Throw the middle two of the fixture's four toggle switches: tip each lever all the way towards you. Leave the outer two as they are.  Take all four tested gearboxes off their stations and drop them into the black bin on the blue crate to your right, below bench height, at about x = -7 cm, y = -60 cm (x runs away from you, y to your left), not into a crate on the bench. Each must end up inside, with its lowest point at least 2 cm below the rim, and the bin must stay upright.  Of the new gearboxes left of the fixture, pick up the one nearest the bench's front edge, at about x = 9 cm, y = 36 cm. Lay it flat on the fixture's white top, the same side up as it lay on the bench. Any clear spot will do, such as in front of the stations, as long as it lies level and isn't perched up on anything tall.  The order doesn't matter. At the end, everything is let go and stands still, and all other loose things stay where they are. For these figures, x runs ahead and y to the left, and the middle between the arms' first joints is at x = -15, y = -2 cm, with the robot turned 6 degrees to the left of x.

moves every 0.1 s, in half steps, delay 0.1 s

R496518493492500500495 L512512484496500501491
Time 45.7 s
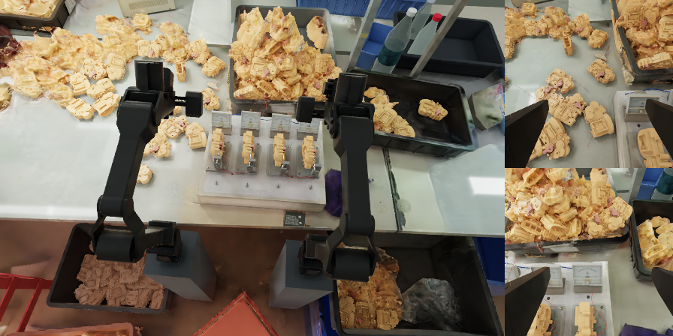C562 R554661385508563577599501489086 L448661394505563577600503492087

R492532486485500500495 L526524468490502501491
R484562473473498501490 L548542441482504501483
R480584464463498502493 L562556424476504503486
R477592461459498501487 L572566409474504503473
R477588463461498501500 L575568404471504502489
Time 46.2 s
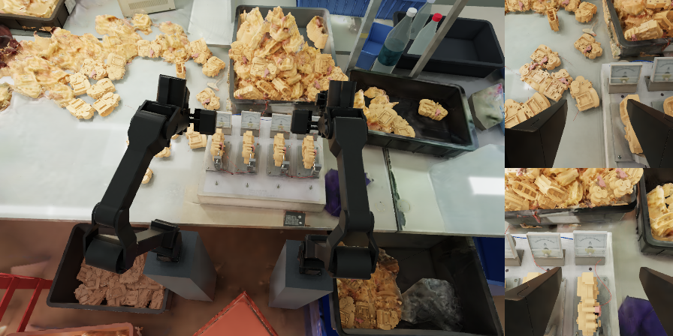C562 R550676377507580560600499490070 L460672379506575566599504488053

R484566471471500502490 L577570404471504502470
R488548479478500502500 L577570404471504502490
R495520489490500501500 L574566409474504503475
R497508497 L569562414474504503494
L551548436480504502484
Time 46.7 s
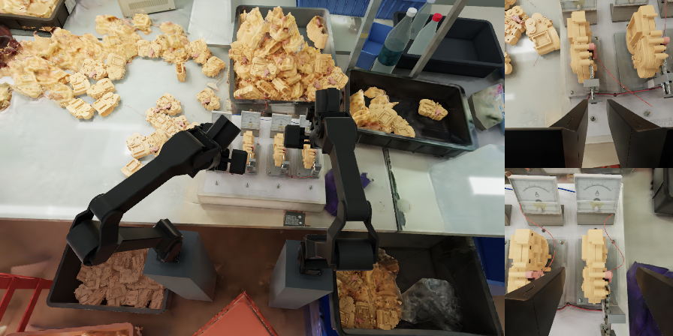C562 R548686372506588546600498491060 L479689355506588546599503483000

L537534454485502500500
L517514481494500500500
L506504492
hold
hold
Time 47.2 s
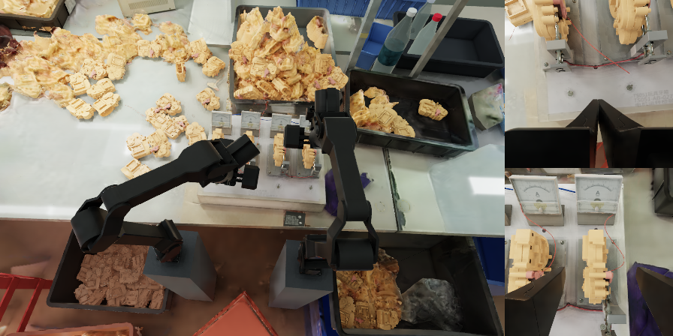C562 R548686372506588546600498491060 L483693349505591541598502482000

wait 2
R500516508 L517514501
R502532514502500499500 L534526503
R502550520 L552544502501500498500
R503558524502502501500 L563552501
R502556522502502501495 L554548501
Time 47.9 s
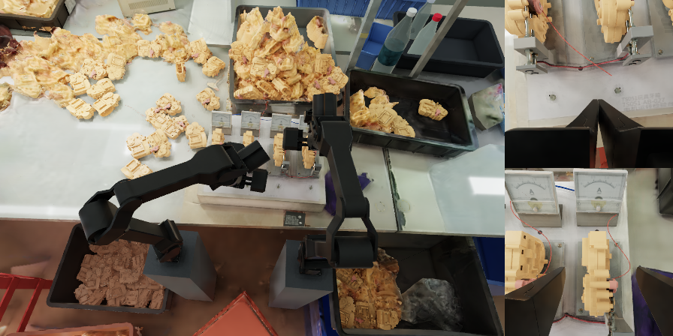C562 R548695376506588548600498490060 L493701350507591541598501482000

R501550518502500499495 L542538501
R500542515 L521520502
R499540513 L508506500
R500524506498500501460
R501510502498500501460
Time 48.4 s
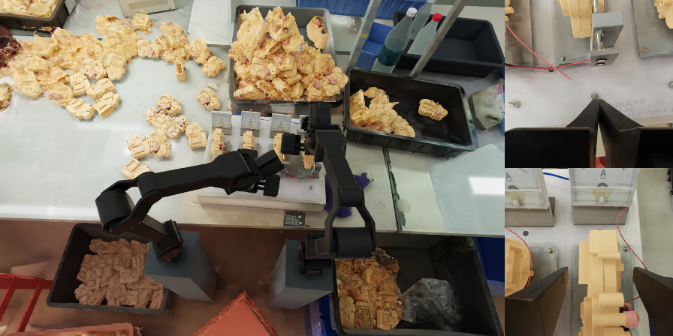C562 R548705379506587548599499490042 L498705350507591542598501482000

R500500500500500500460
R500500500500500500469
R500500500500500500469
R500500500500500500469
R500478500 L502508516
R500454500 L502518531
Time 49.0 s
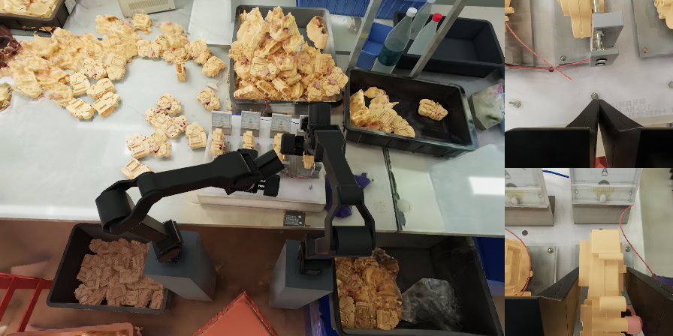C562 R548704379506588548599499490031 L498706351507591542598501483000

R501432502 L502526531
R500424500 L502528520
R501414496500508500490 L501528510
R500410492497518503490 L502526506
R528426467495530505490 L499518498
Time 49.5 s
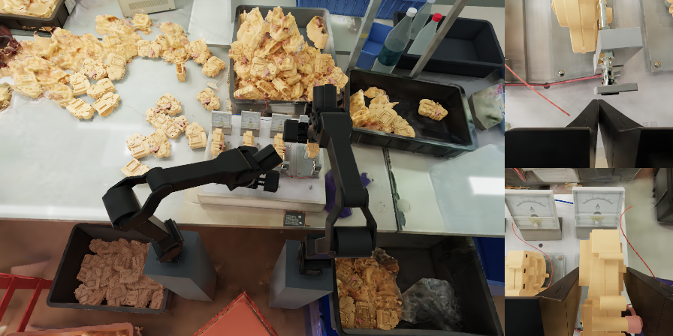C562 R548685379508588547599499485031 L499712356507591542598501483000

R556446441493536506490 L499508490
R585476418493540506490 L498504486
R600492405494542508490 L498502484
R604512396492546508490 L499500488
R599520393492546508490 L499496490
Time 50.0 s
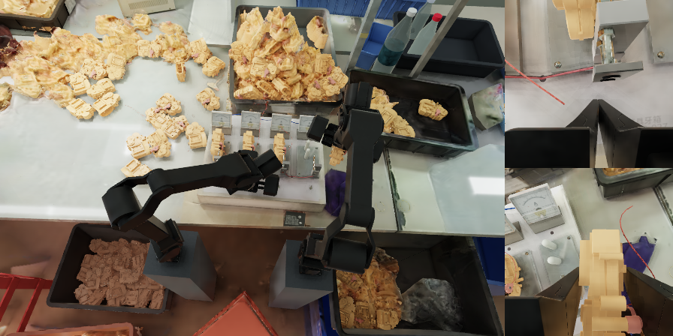C562 R569678359518591537587503450031 L499713354507591542598501482000

R593532389492546508490 L498486494
R591538389494544508490 L498480494
R585544389493538506490 L524484497
R581550390493536506490 L551492498
R577554389495536505490 L581492500
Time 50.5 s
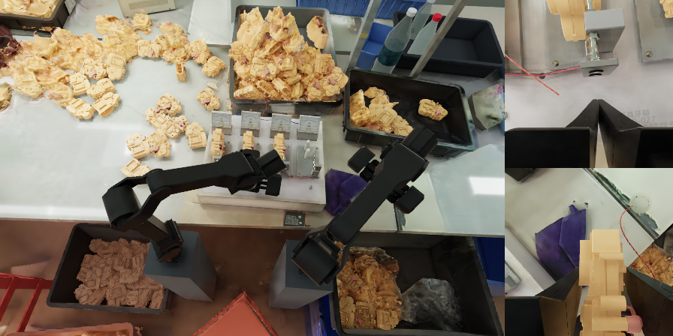C562 R589687334523594524565503424031 L502710352507591541598501482000

R577556389495536505490 L596488502
R575558390493538506490 L592490503
R575560390493540506490 L584492501
R575566390494542508490 L548508507
R574570392494542508490 L516522514
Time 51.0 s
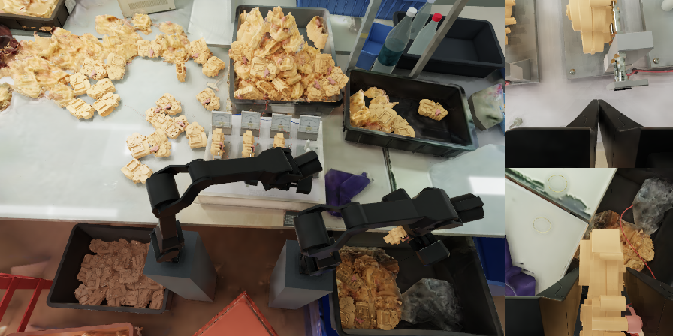C562 R609703303523597511532503405031 L524708353507591542598501482000

R567584406493538506490 L499528513
R563598414493534506490 L499528504
R552616433497520503490 L501516496
R544628448498506501490 L499510490
R531632469 L498502486
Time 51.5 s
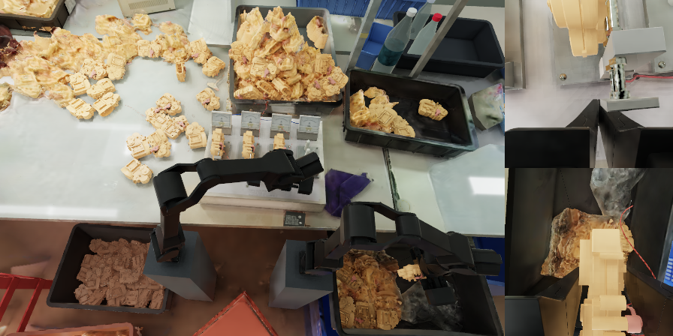C562 R622729284520598501510499401031 L523714354506591542598501482000

R524626481 L498502484
R516594491500500500529 L499498488
R513566494500500500529 L497496490
R508530498502500499528 L500488492
R502510499502500499508 L500482494
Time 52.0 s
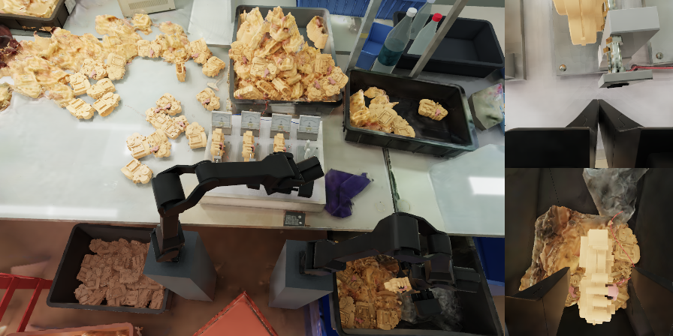C562 R626751282520598502511499401063 L523712352506590542598501483000

L495468489
L486458487
L462448482
L439442476
L440452477
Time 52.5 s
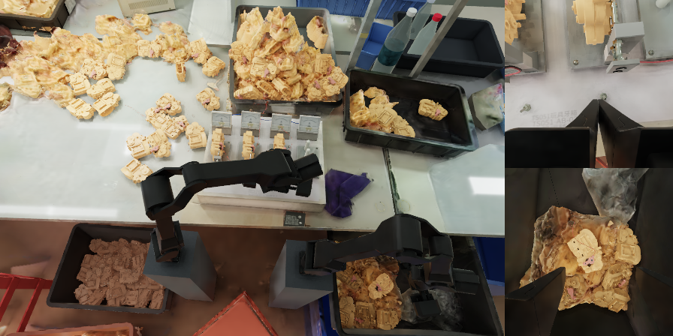C562 R626751281520598502510500401060 L517701348507591542598501482000

L452464484
L475484492
L493494496
hold
hold
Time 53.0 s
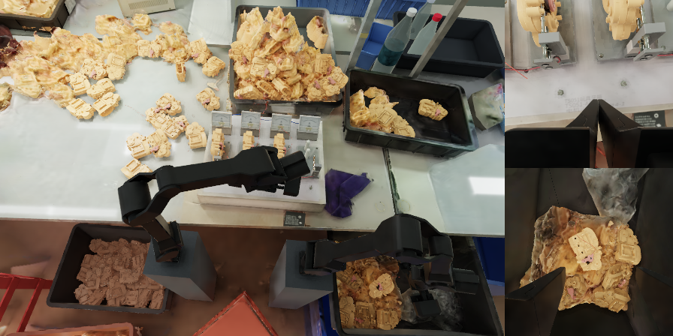C562 R626750281520598502510500401060 L511696346507591542598501482000

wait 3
R497478503499496498500 L478500502500492500514
R493458506501490498500 L455496504499486498507
R486422510503482497500 L415494509498476499513
R483394513503476497500 L391490512498470499500
R476376525505472495500 L368490512498464501520
R465376537505468495500 L364490511498462499508
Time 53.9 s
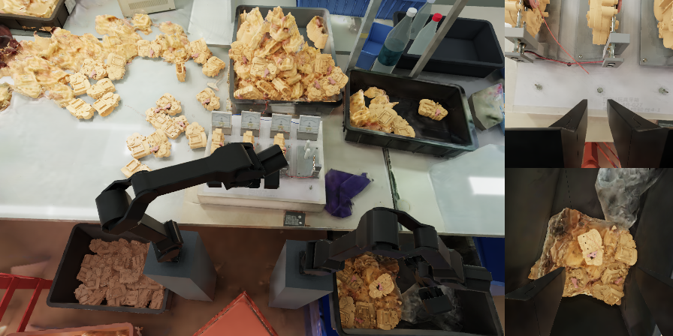C562 R623730284522597508526502404060 L489694349499591541600500503018

R456384556507466494500 L360490512496460499517
R443392570507466496500 L360492512496460499509
R437414586507468494500 L362500518496460499518
R431428596505468495500 L364508518498460499510
R427442604505468496500 L365520523498460499518
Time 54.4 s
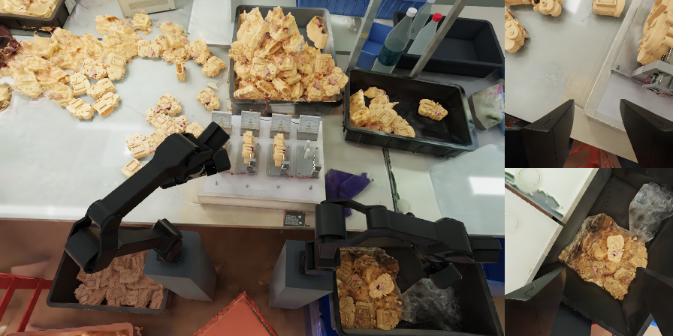C562 R610705303523595521553505416060 L454693353486592536592499539050

R426448606505470496500 L368528527498460499510
R426450606505472495500 L374542531496460499518
R426452608505470495500 L377550535498460499509
R420454606505470495500 L387554534498464499515
R415458603507470494500 L395554532498466499508
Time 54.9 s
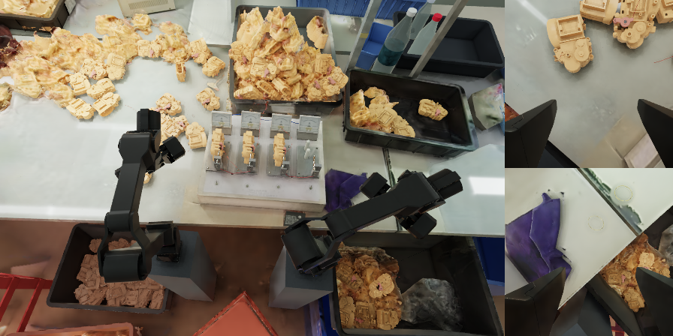C562 R592692329520593530574505433060 L422703360476593526573500568074

R407464597507470496500 L424542524498476501510
R403468592505470496500 L447530517498482501500
R396474587505470495500 L476514509498492501500
R392482582505472495500 L490504503
R386488576507472494500
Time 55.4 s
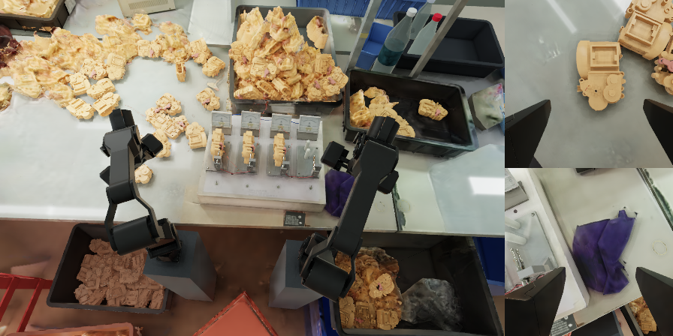C562 R566685352516591539590503456060 L410710364473594521564501577083

R383492570507470494500
R377500566505470495500
R376504562505472495500
R381504556505474496500
R390506552505474496500
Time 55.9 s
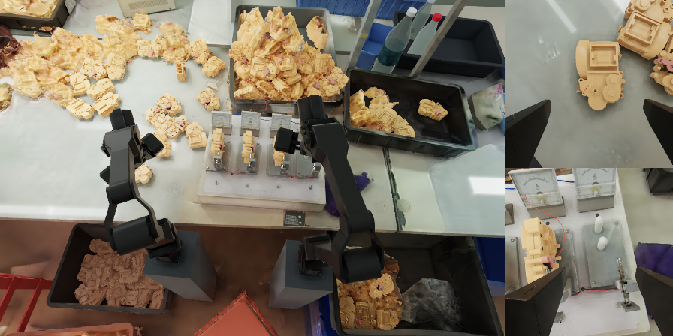C562 R536685368510588546598500480060 L410710364473594521564501577083

R419504537503482497500
R443502526501488498500
R475502513
R491502505
hold
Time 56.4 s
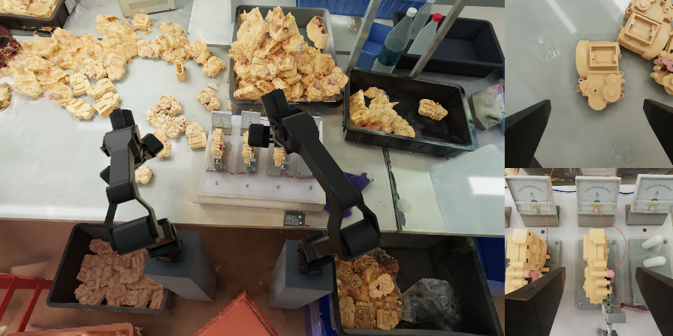C562 R524686374506587548599498490060 L410710364473594521564501577083

hold
R502516508 L493520512
R502532516 L486538523499498498500
R500548523 L482552526
R501556525 L482556526502498499500
R502558520500498500495 L490554515
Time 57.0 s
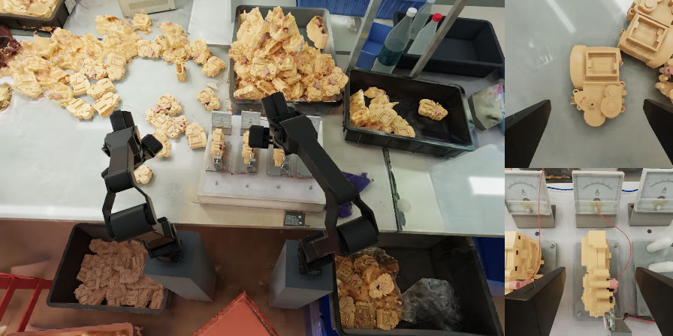C562 R524695377507587548599498489060 L407719368473594521563501578083

R501550518500498500495 L496550507
R500542515 L499544502
R499538513 L500542500
R500526506500500500460 L499528498498500501460
R498510501500500500460 L501514498498500501460
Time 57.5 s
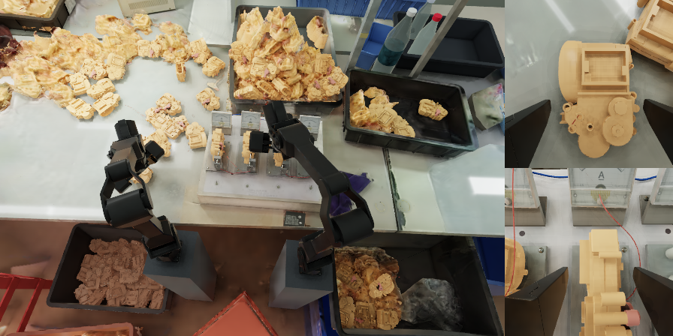C562 R525705381506587548599498490041 L407729369473594521563500578069

R498502499500500500460 L501506498499500498460
R500502500500500500469 L502504499499500498460
R500500500500500500469 L499502498500500500460
R500502500500500500469 L501504498500500500460
hold
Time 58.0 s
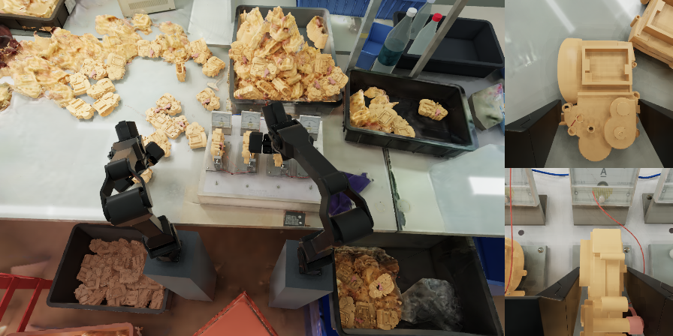C562 R525705381506587549600498490031 L406729369472594522562500578063

L502504499
L501502498
hold
R499478498 L499480498
R500454500 L502456499
R499432502 L506432500
R500424500 L514426498500502500490
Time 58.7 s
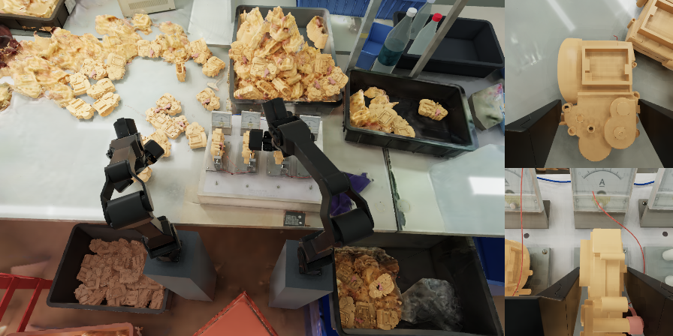C562 R524698381506587548600498490031 L407722369473594521563501578063

R499414498501508502490 L542418486500518500490
R500408494499516502490 L566410477502534499490
R529422477497526505490 L591406468502544499490
R560440460495532505490 L602402463502546499490
R596472444493536506490 L615412459502546499490
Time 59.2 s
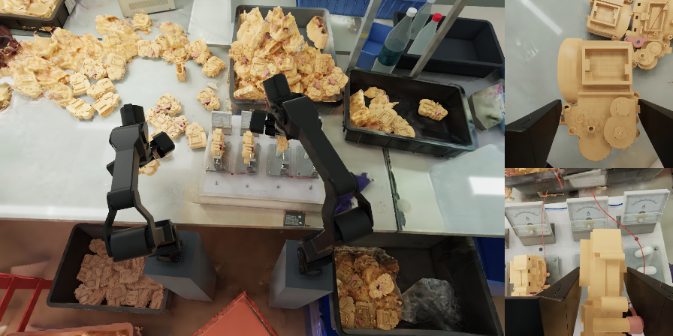C562 R530679377512589545597500475031 L425701363480594527582500558063

R616490432493536506490 L621424458502548499490
R626502425493538506490 L631448455500548500490
R625504426493538506490 L634462452501548502490
R619508421495538505490 L638478451502546499490
R615514414493538506490 L638484451502546499490
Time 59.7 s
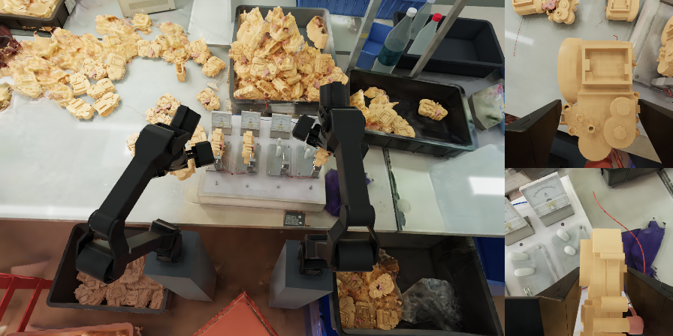C562 R560678359521592534583502444031 L458688352493594533598501519063

R607524408493538506490 L631500455502546499490
R601530401494538508490 L624512459502546499490
R591538395496538507490 L591540470500528500490
R586546393495538505490 L563560480499510498490
R575554390493536506490 L531564491
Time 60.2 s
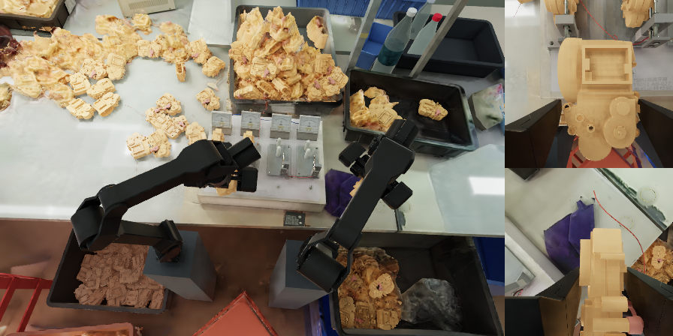C562 R585687333524595521558503419031 L484695343502594534600501491063

R568556387493536506490 L515556496
R561560385495536505490 L506530498
R559562386495536505490 L502508499
R556570389493536506490 L501498502
R557572391493538506490
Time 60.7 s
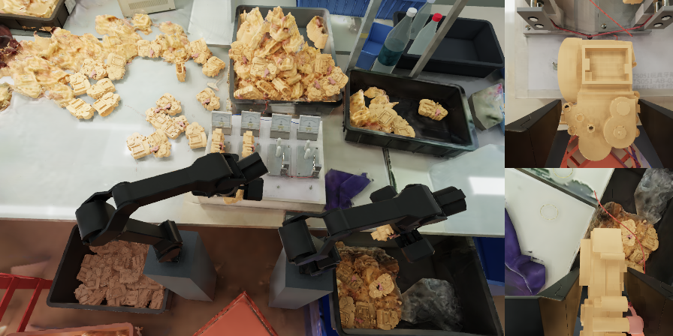C562 R600702305522597509530502405031 L486703342503594534600500491063

R553588402493534504490
R550600413495530504490
R542620436497516503490
R540628449
R531626470
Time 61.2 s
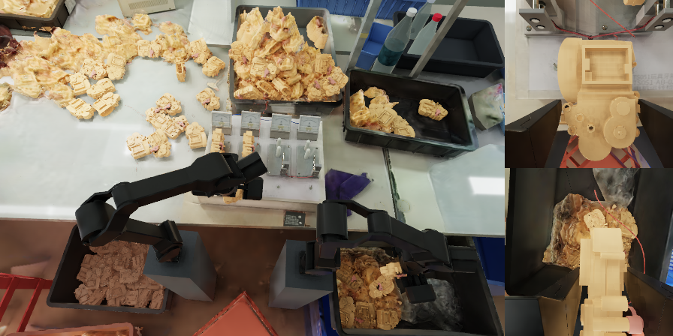C562 R610730286520598501510499401031 L486703342503594534600500491063

R524622481
R518594489501498498529
R510564493502500499529
R508528498499500498528
R500510500500500500508
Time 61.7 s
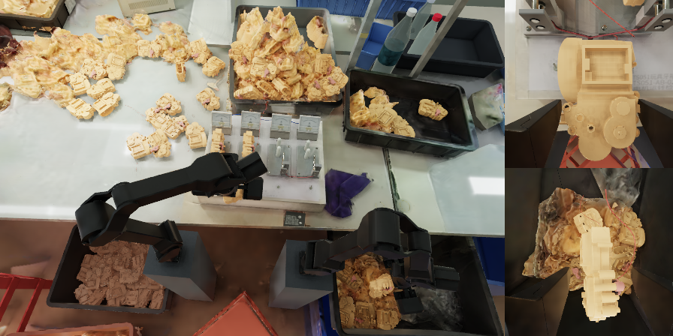C562 R613750283520598502511500401063 L486703343503594534600500491063

hold
hold
hold
hold
hold
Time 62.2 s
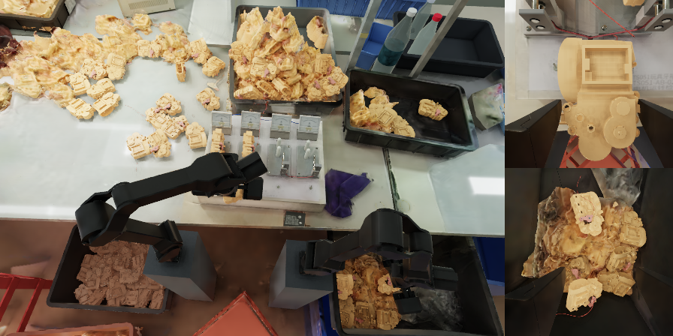C562 R613750283521598502510500401060 L486703343503594534600500491063

hold
R499476502500496500500 L500510508
R495456505502490499500 L502522516
R488418510503482497500 L504530522
R482394516503478497500 L504532522501500502490
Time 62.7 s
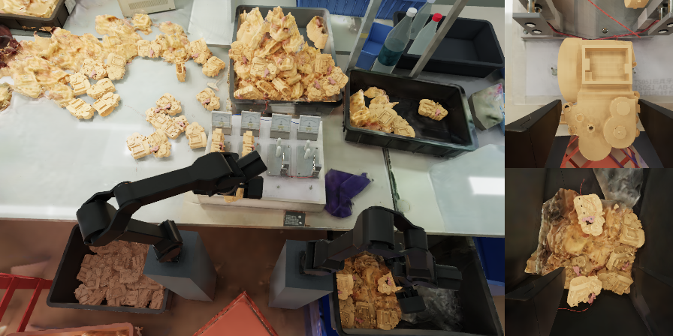C562 R613742284521598505516501401060 L486706345503594534600500491063

R475376528505474495500 L502526516
R467374538505472496500 L501524510
R460382559507470494500 L500520508
R452392574505468496500 L500518506
R447412594505470496500 L501514502498500501521
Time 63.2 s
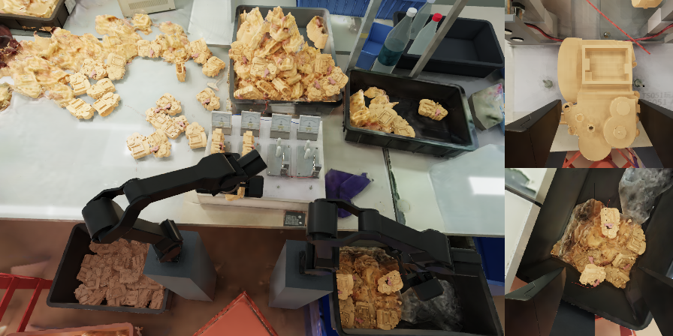C562 R605712295523596515540504409060 L487711348502594535600501491063

R444424603505472495500 L500508500500500500521
R442438612507472496500 L500502500500498500520
R440442612505472496500 L500498500
R436446613505472495500 L500474494
R432448613505472495500 L499456488
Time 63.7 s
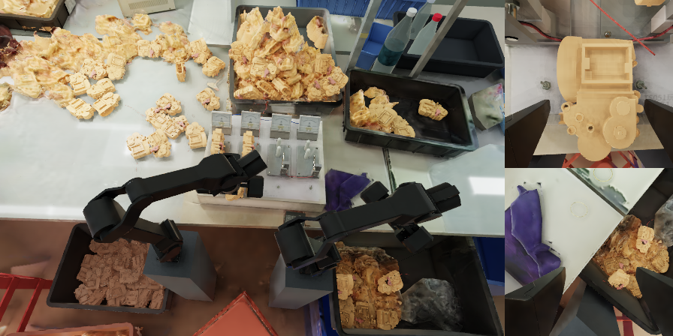C562 R593697320522595523560506420060 L487711348502594535600501491084

R424454607505472496500 L496438485
R415458603505472496500 L490432486
R404468594505472496500 L473414493502496499500
R396472587505470496500 L454400498502490501500
R389480577505470495500 L418414513504486501500
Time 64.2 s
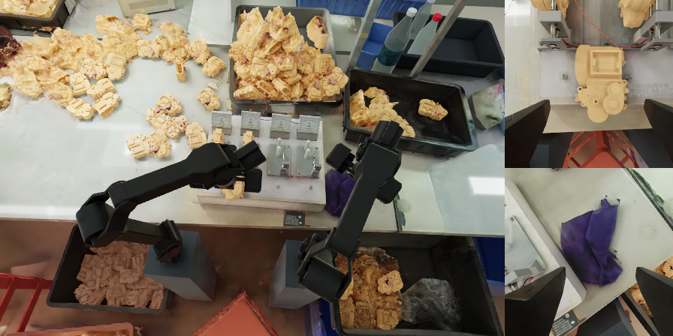C562 R570686347519592533580504440060 L482691346501594535600501494084

R381486571507472494500 L390438523504486501500
R374494560507472496500 L372468532502488501500
R371498553505474496500 L369486535502490501500
R368502549505472495500 L365496538502488501500
R368504547505472495500 L367498537502490501500
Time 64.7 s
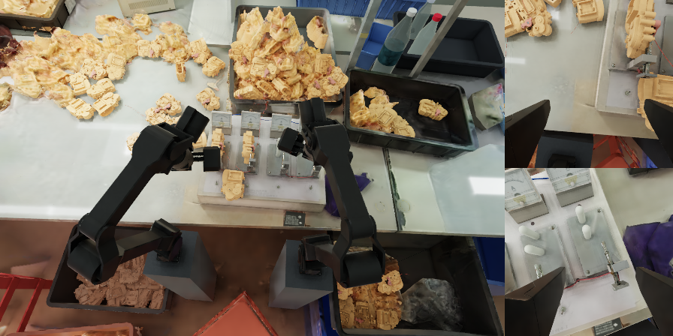C562 R538685362515590541593501463060 L451682354496593537600501506084

R369506545505474496500 L367496537502490499500
R367504546505474496500 L369496537504490499500
R377504543505474496500 L377496535504490501500
R383504543505476496500 L381496535504490501500
R417502530503484497500 L414496526502494499500
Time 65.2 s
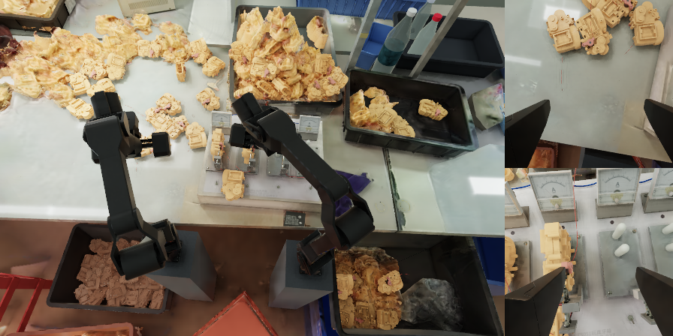C562 R507686373508587548599499485060 L419681362493592539599501516084

R439500519501488498500 L438498517502496499500
R474502509 L473498508
R490500503 L490500503
hold
hold
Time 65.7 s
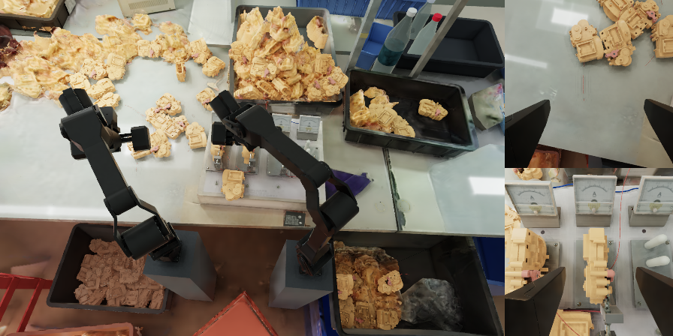C562 R499687376507587549599498490060 L411681365493591540599500517084

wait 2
R500516508
R503528518
R505546524
R503554526
R502554522498500501495
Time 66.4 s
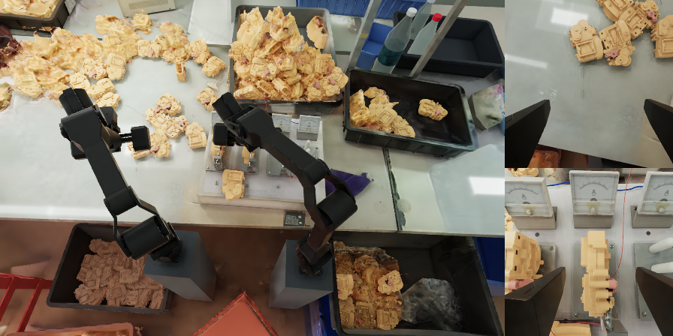C562 R500695380507587549599498490060 L411681365493591540599500517084

R501550518498500501495
R500544515
R501540510
R502522506500500500460
R501510502500500500460
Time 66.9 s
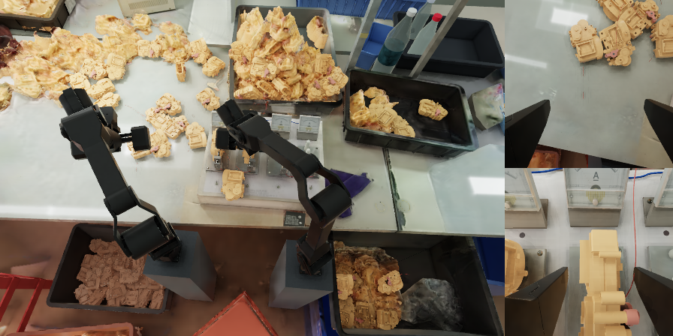C562 R501704383507587549599498489041 L411681365493591540599500517084

R500504500500500500460
R502502499500500500468
R501504498498500501468
R499502498498500501468
hold
R500480500
R502456499
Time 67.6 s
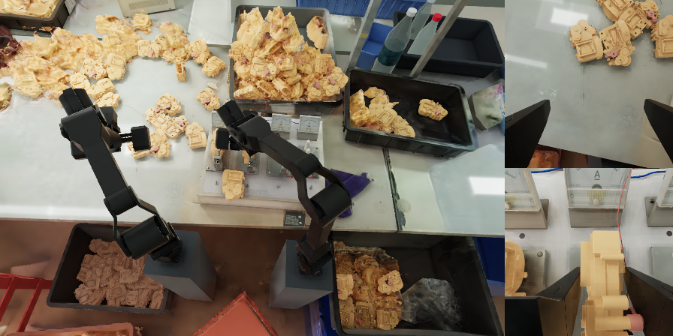C562 R500704383506587549599499490032 L411681365493591540599500517084

R500434500
R500422500
R499412496500506500490
R498408494499512502490
R532422481497520505490
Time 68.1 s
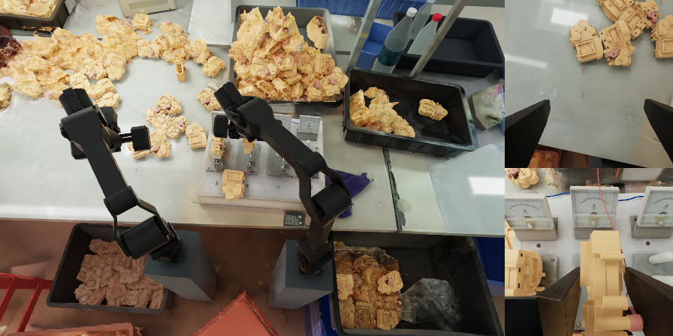C562 R500685383508588547599499486032 L411681365493591540599500517084

R566440467497526505490
R604470454495530505490
R624488446495530505490
R636500443495532505490
R633502442495530504490
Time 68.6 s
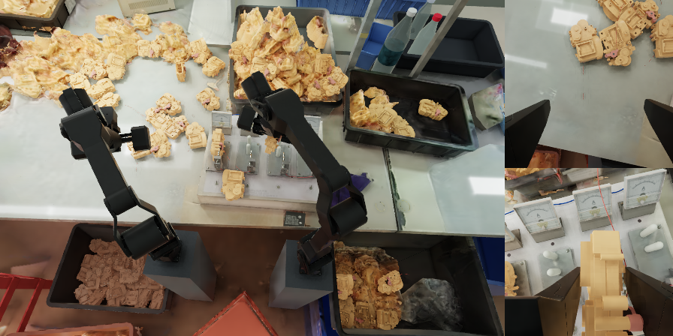C562 R525677372516590540592501461032 L411681365493591540599500517084

R631500442495530505490
R633500442495530505490
R632504438495530505490
R629508435495530504490
R623514428495532505490
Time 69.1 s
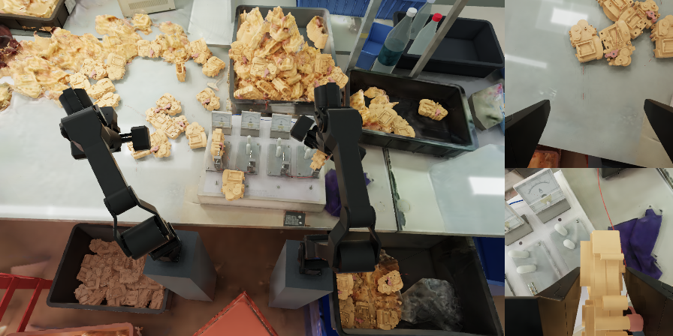C562 R559678357521593531578503438032 L411681365493591540599500517084

R622518424495532505490
R614528416495532505490
R608532411495532505490
R598542406495532505490
R595546401495530504490
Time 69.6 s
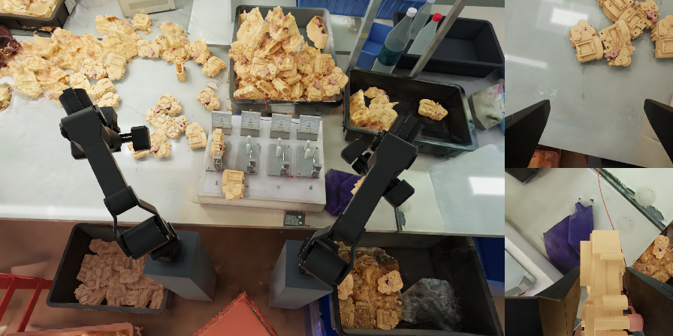C562 R587686335523595520557503418032 L411681365493591540599500517084

R587552397495530504490
R580554394495530504490
R578558393495530504490
R578560393495530504490
R577564395495530504490
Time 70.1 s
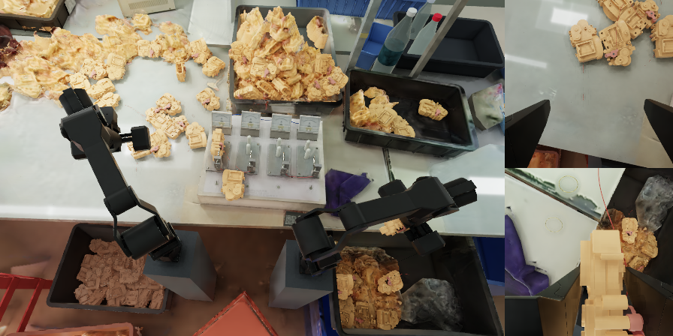C562 R607700308522597510533502406032 L411681365493591540599500517084

R575568398495530505490
R570584410495528504490
R565598420496526501490
R554616439498514501490
R545626452
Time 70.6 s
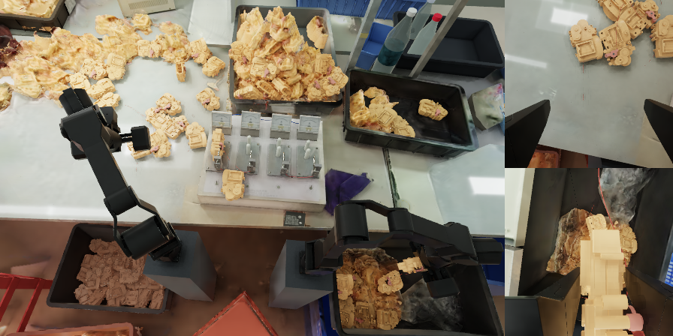C562 R622723287520598502511499401032 L411681365493591540599500517084

R533626470
R526622480
R518590489500502500529
R513562494500500500529
R512528497499500498528
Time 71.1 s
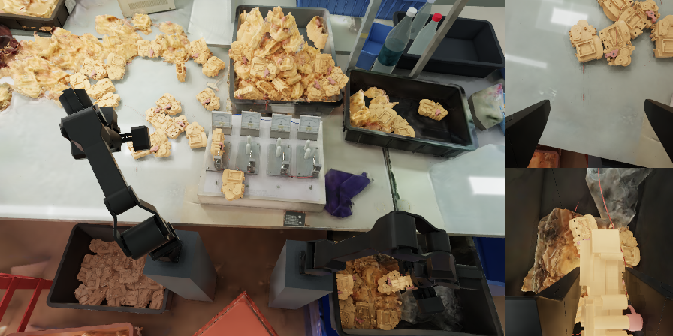C562 R626748283520598502512500401042 L411681365493591540599500517084

R506508498500500500507
R504498499
hold
hold
hold
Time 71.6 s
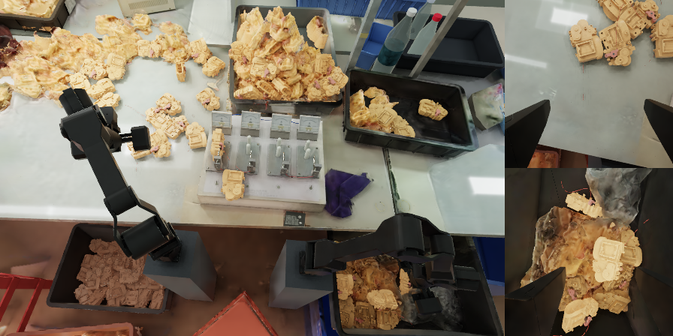C562 R627751283519598502512500401059 L411681365493591540599500517084

hold
hold
hold
hold
hold
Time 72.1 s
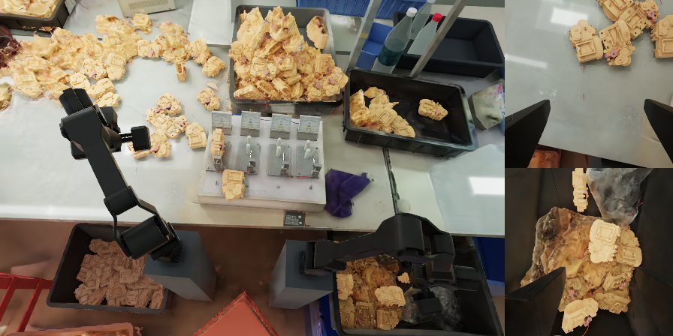C562 R627751283520598502512500401059 L411681365493591540599500517084

R496478501501496498500
R493456506501492498500
R486418510503486497500
R482390516503480497500
R471374529505476496500
R459374539506474498500
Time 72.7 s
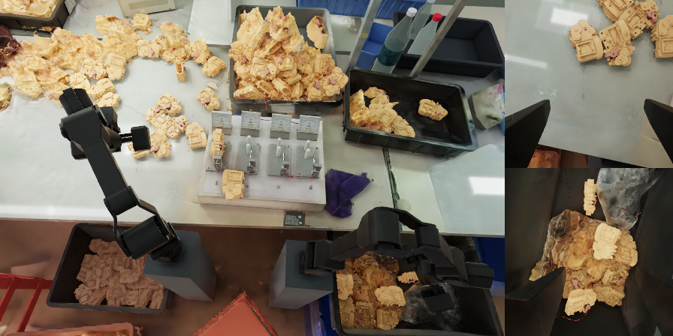C562 R625733285522597507523502403059 L411681365493591540599500517084

R450380560505472496500
R441392573505474495500
R432414590505472496500
R428428597505476496500
R423440605503476497500
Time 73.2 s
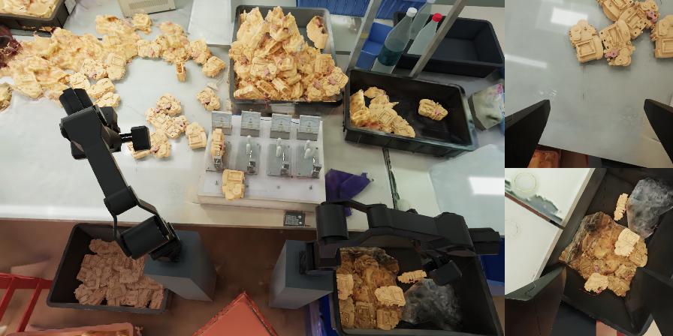C562 R612706301522596516545505411059 L411681365493591540599500517084

R422446607503476497500
R420448608505476496500
R418450606505476496500
R412454602505476496500
R405458597505476496500
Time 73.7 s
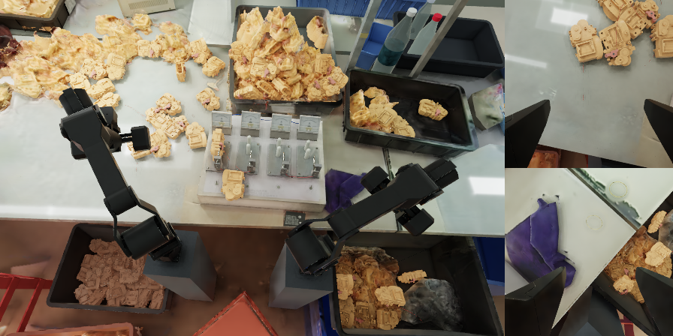C562 R591692331521595525565506424059 L411681365493591540599500517084

R396464589505476495500
R391468585505476495500
R382476575503476497500
R378480568503476497500
R371488559505476496500
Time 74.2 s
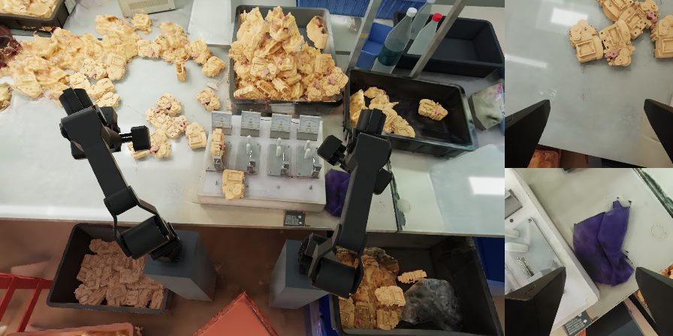C562 R563684351519593532580504440059 L411681365493591540599500517084

R369494551505476496500
R365500544505476496500
R364502540505476496500
R363502538503476497500
R361504539503476497500
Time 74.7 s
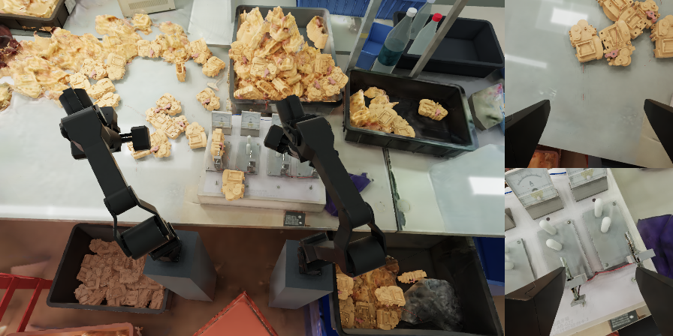C562 R529684363516590539591502459059 L411681365493591540599500517084

R363504538505476496500
R363504538505476496500
R361504539505478496500
R363502538505478496500
R369504537503478497500
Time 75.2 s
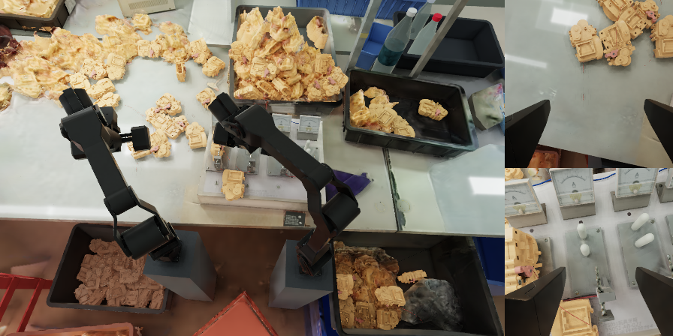C562 R495686373510588546598500478059 L411681365493591540599500517084

R381502534503480497500
R411502525503484497500
R440502517501488498500
R474500509
R492500502
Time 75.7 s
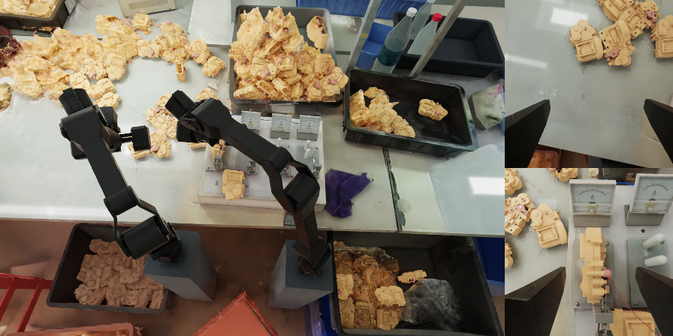C562 R475687379506587549600498490059 L411681365493591540599500517084

hold
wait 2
R500514508
R500528516
R503546524
R501556527
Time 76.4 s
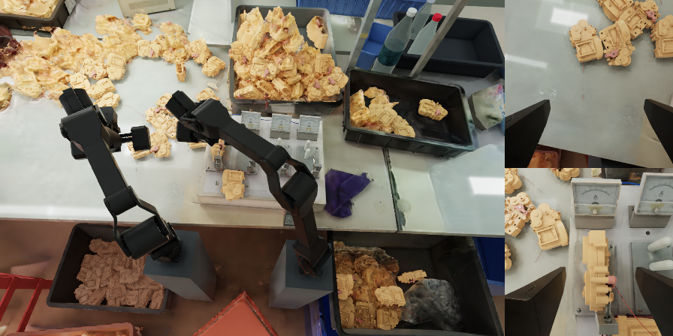C562 R475692381506587548600498490059 L411681365493591540599500517084

R500554523498500501495
R501550518500500500495
R499542513
R501540510
R500522506500500500460
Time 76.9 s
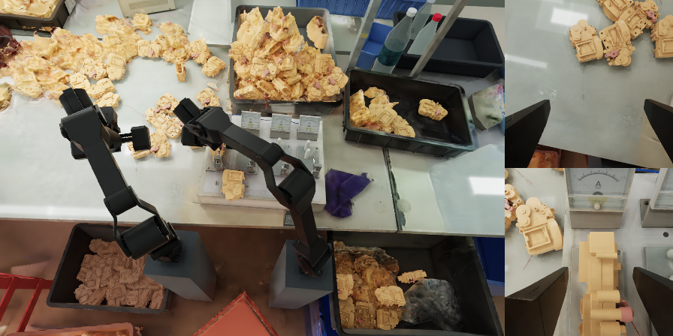C562 R476704385506587548600498491055 L411681365493591540599500517084

R501510502500500500460
R500502500498500501460
R500502500500500500469
R499500498500500500469
R501502498499500498469
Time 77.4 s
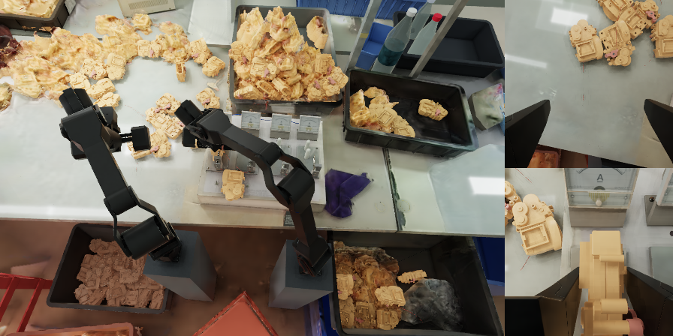C562 R476705386506587548600499491031 L411681365493591540599500517084

hold
hold
R500478500
R500456500
R501432502
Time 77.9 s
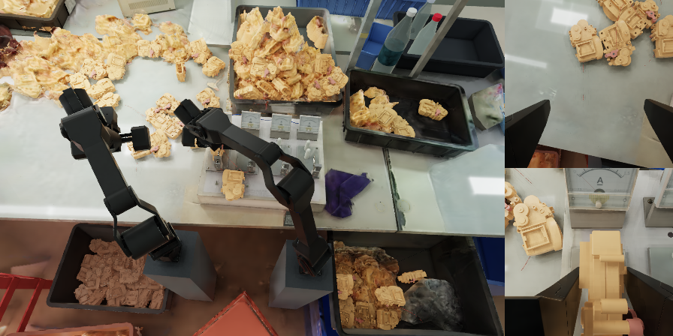C562 R476701385506588548600498491031 L411681365493591540599500517084

R500424500
R501412498501508502490
R500408494499514502490
R538426481497522503490
R574446469497526503490
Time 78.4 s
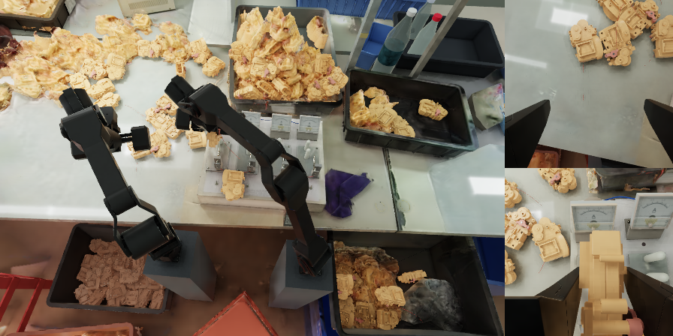C562 R477681384509588546598499483031 L411681365493591540599500517084

R611474460495528505490
R630490453495528505490
R640502452495530504490
R638502453495530504490
R640500450495530505490
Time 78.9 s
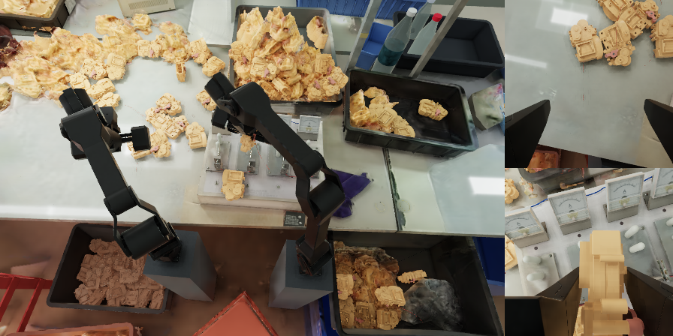C562 R509677373518590539591500458031 L411681365493591540599500517084

R638502451497528505490
R640502450497528505490
R640500450495528504490
R639502448495528504490
R637504449495528504490
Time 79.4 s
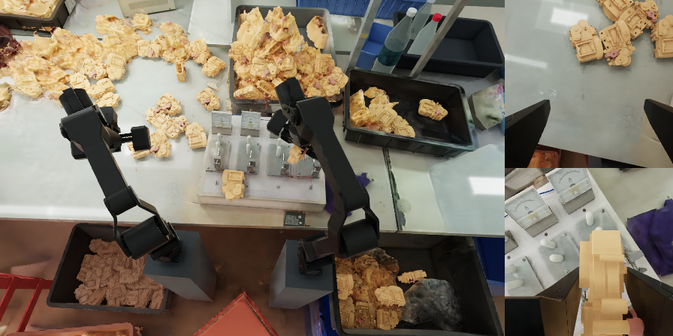C562 R545677361523593530577502436031 L411681365493591540599500517084

R633510440495530505490
R631514434495530505490
R621526420495530504490
R615530414497532503490
R602542405495530504490
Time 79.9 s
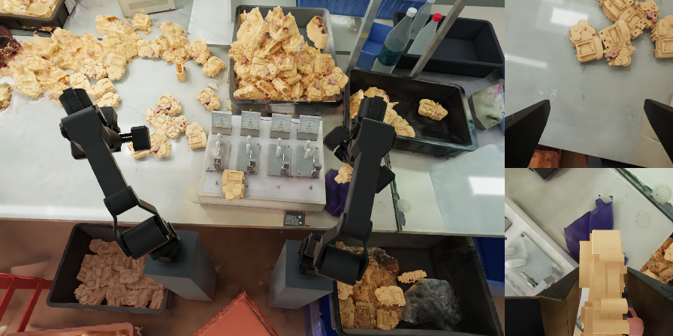C562 R576682343524595519557502418031 L411681365493591540599500517084

R596546398495530504490
R580554392495530505490
R572558386497530505490
R565564382495528504490
R563564383495528504490
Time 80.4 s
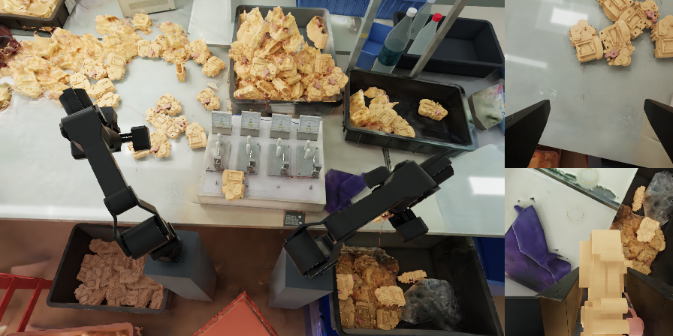C562 R596695315523597510533502406031 L411681365493591540599500517084

R559568386495528504490
R559574386495530504490
R557590399495526504490
R554602410497526503490
R546620433499514502490
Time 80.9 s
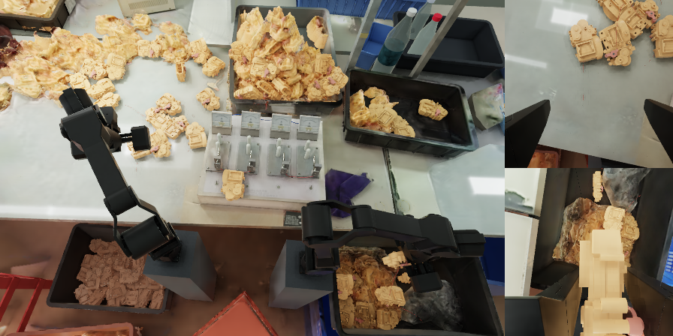C562 R609716289521598502510499400031 L411681365493591540599500517084

R539630446
R530630467
R524626481
R518594489499500498530
R510564493500500500530
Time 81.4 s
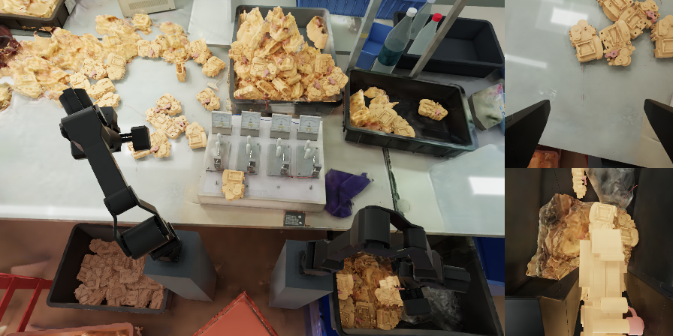C562 R616746281521598501508499400031 L411681365493591540599500517084

R510528497499500498528
R500512500500500500508
hold
hold
hold
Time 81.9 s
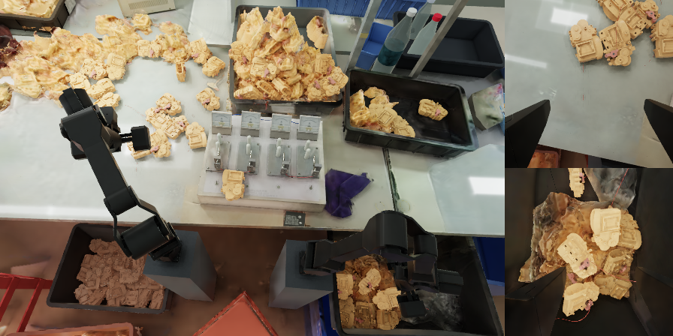C562 R616750281521598501508500400059 L411681365493591540599500517084

hold
hold
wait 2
R502476499
R500452500
R502426499
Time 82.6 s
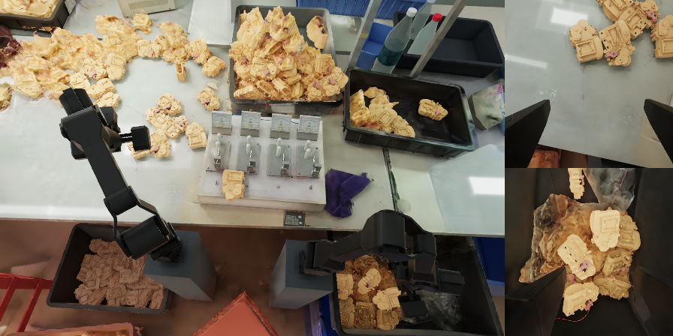C562 R616746281521598501508499400059 L411681365493591540599500517084

R500412500
R502404499
R502404499
R498422501
R500438500
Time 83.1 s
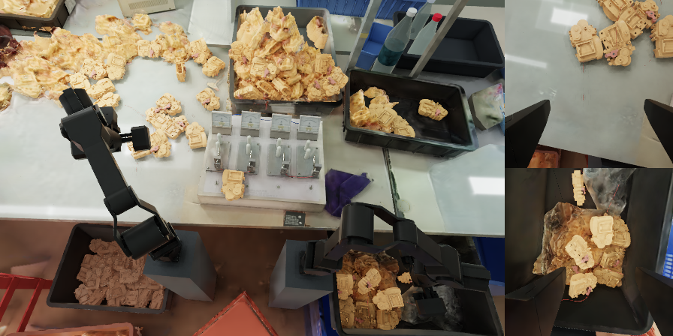C562 R617724281521598501508500400059 L411681365493591540599500517084

R500468500
R500486500
hold
hold
hold
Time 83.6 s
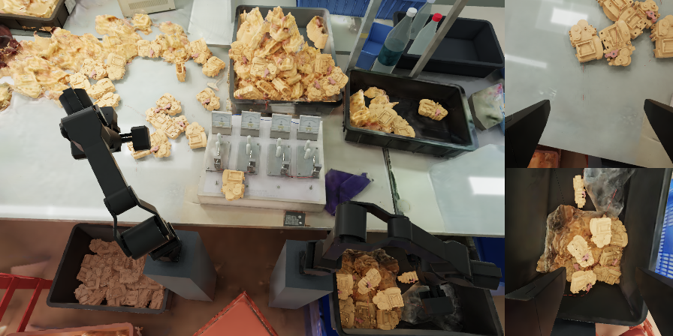C562 R617720281521598501508500400059 L411681365493591540599500517084

hold
hold
hold
hold
hold
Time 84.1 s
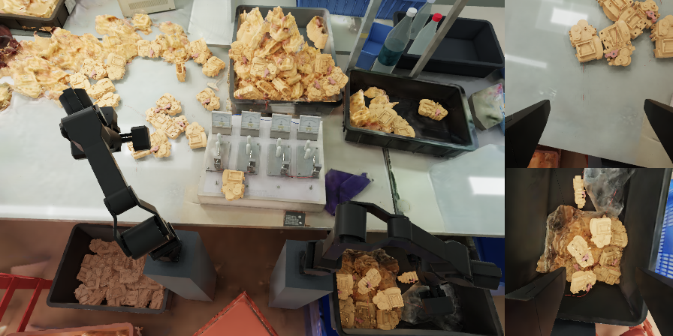C562 R617720281521598501508499400059 L411681365493591540599500517084

hold
hold
hold
hold
hold
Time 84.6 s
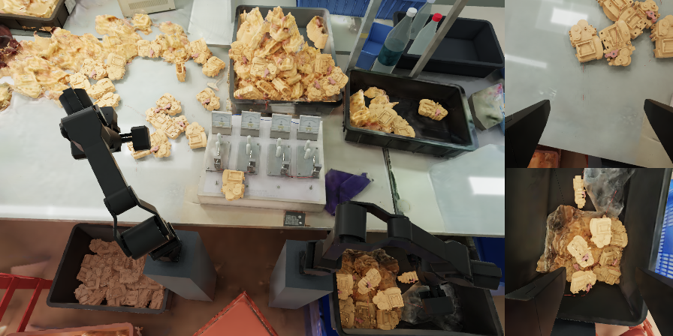C562 R617720281521598501508499400059 L411681365493591540599500517084

done
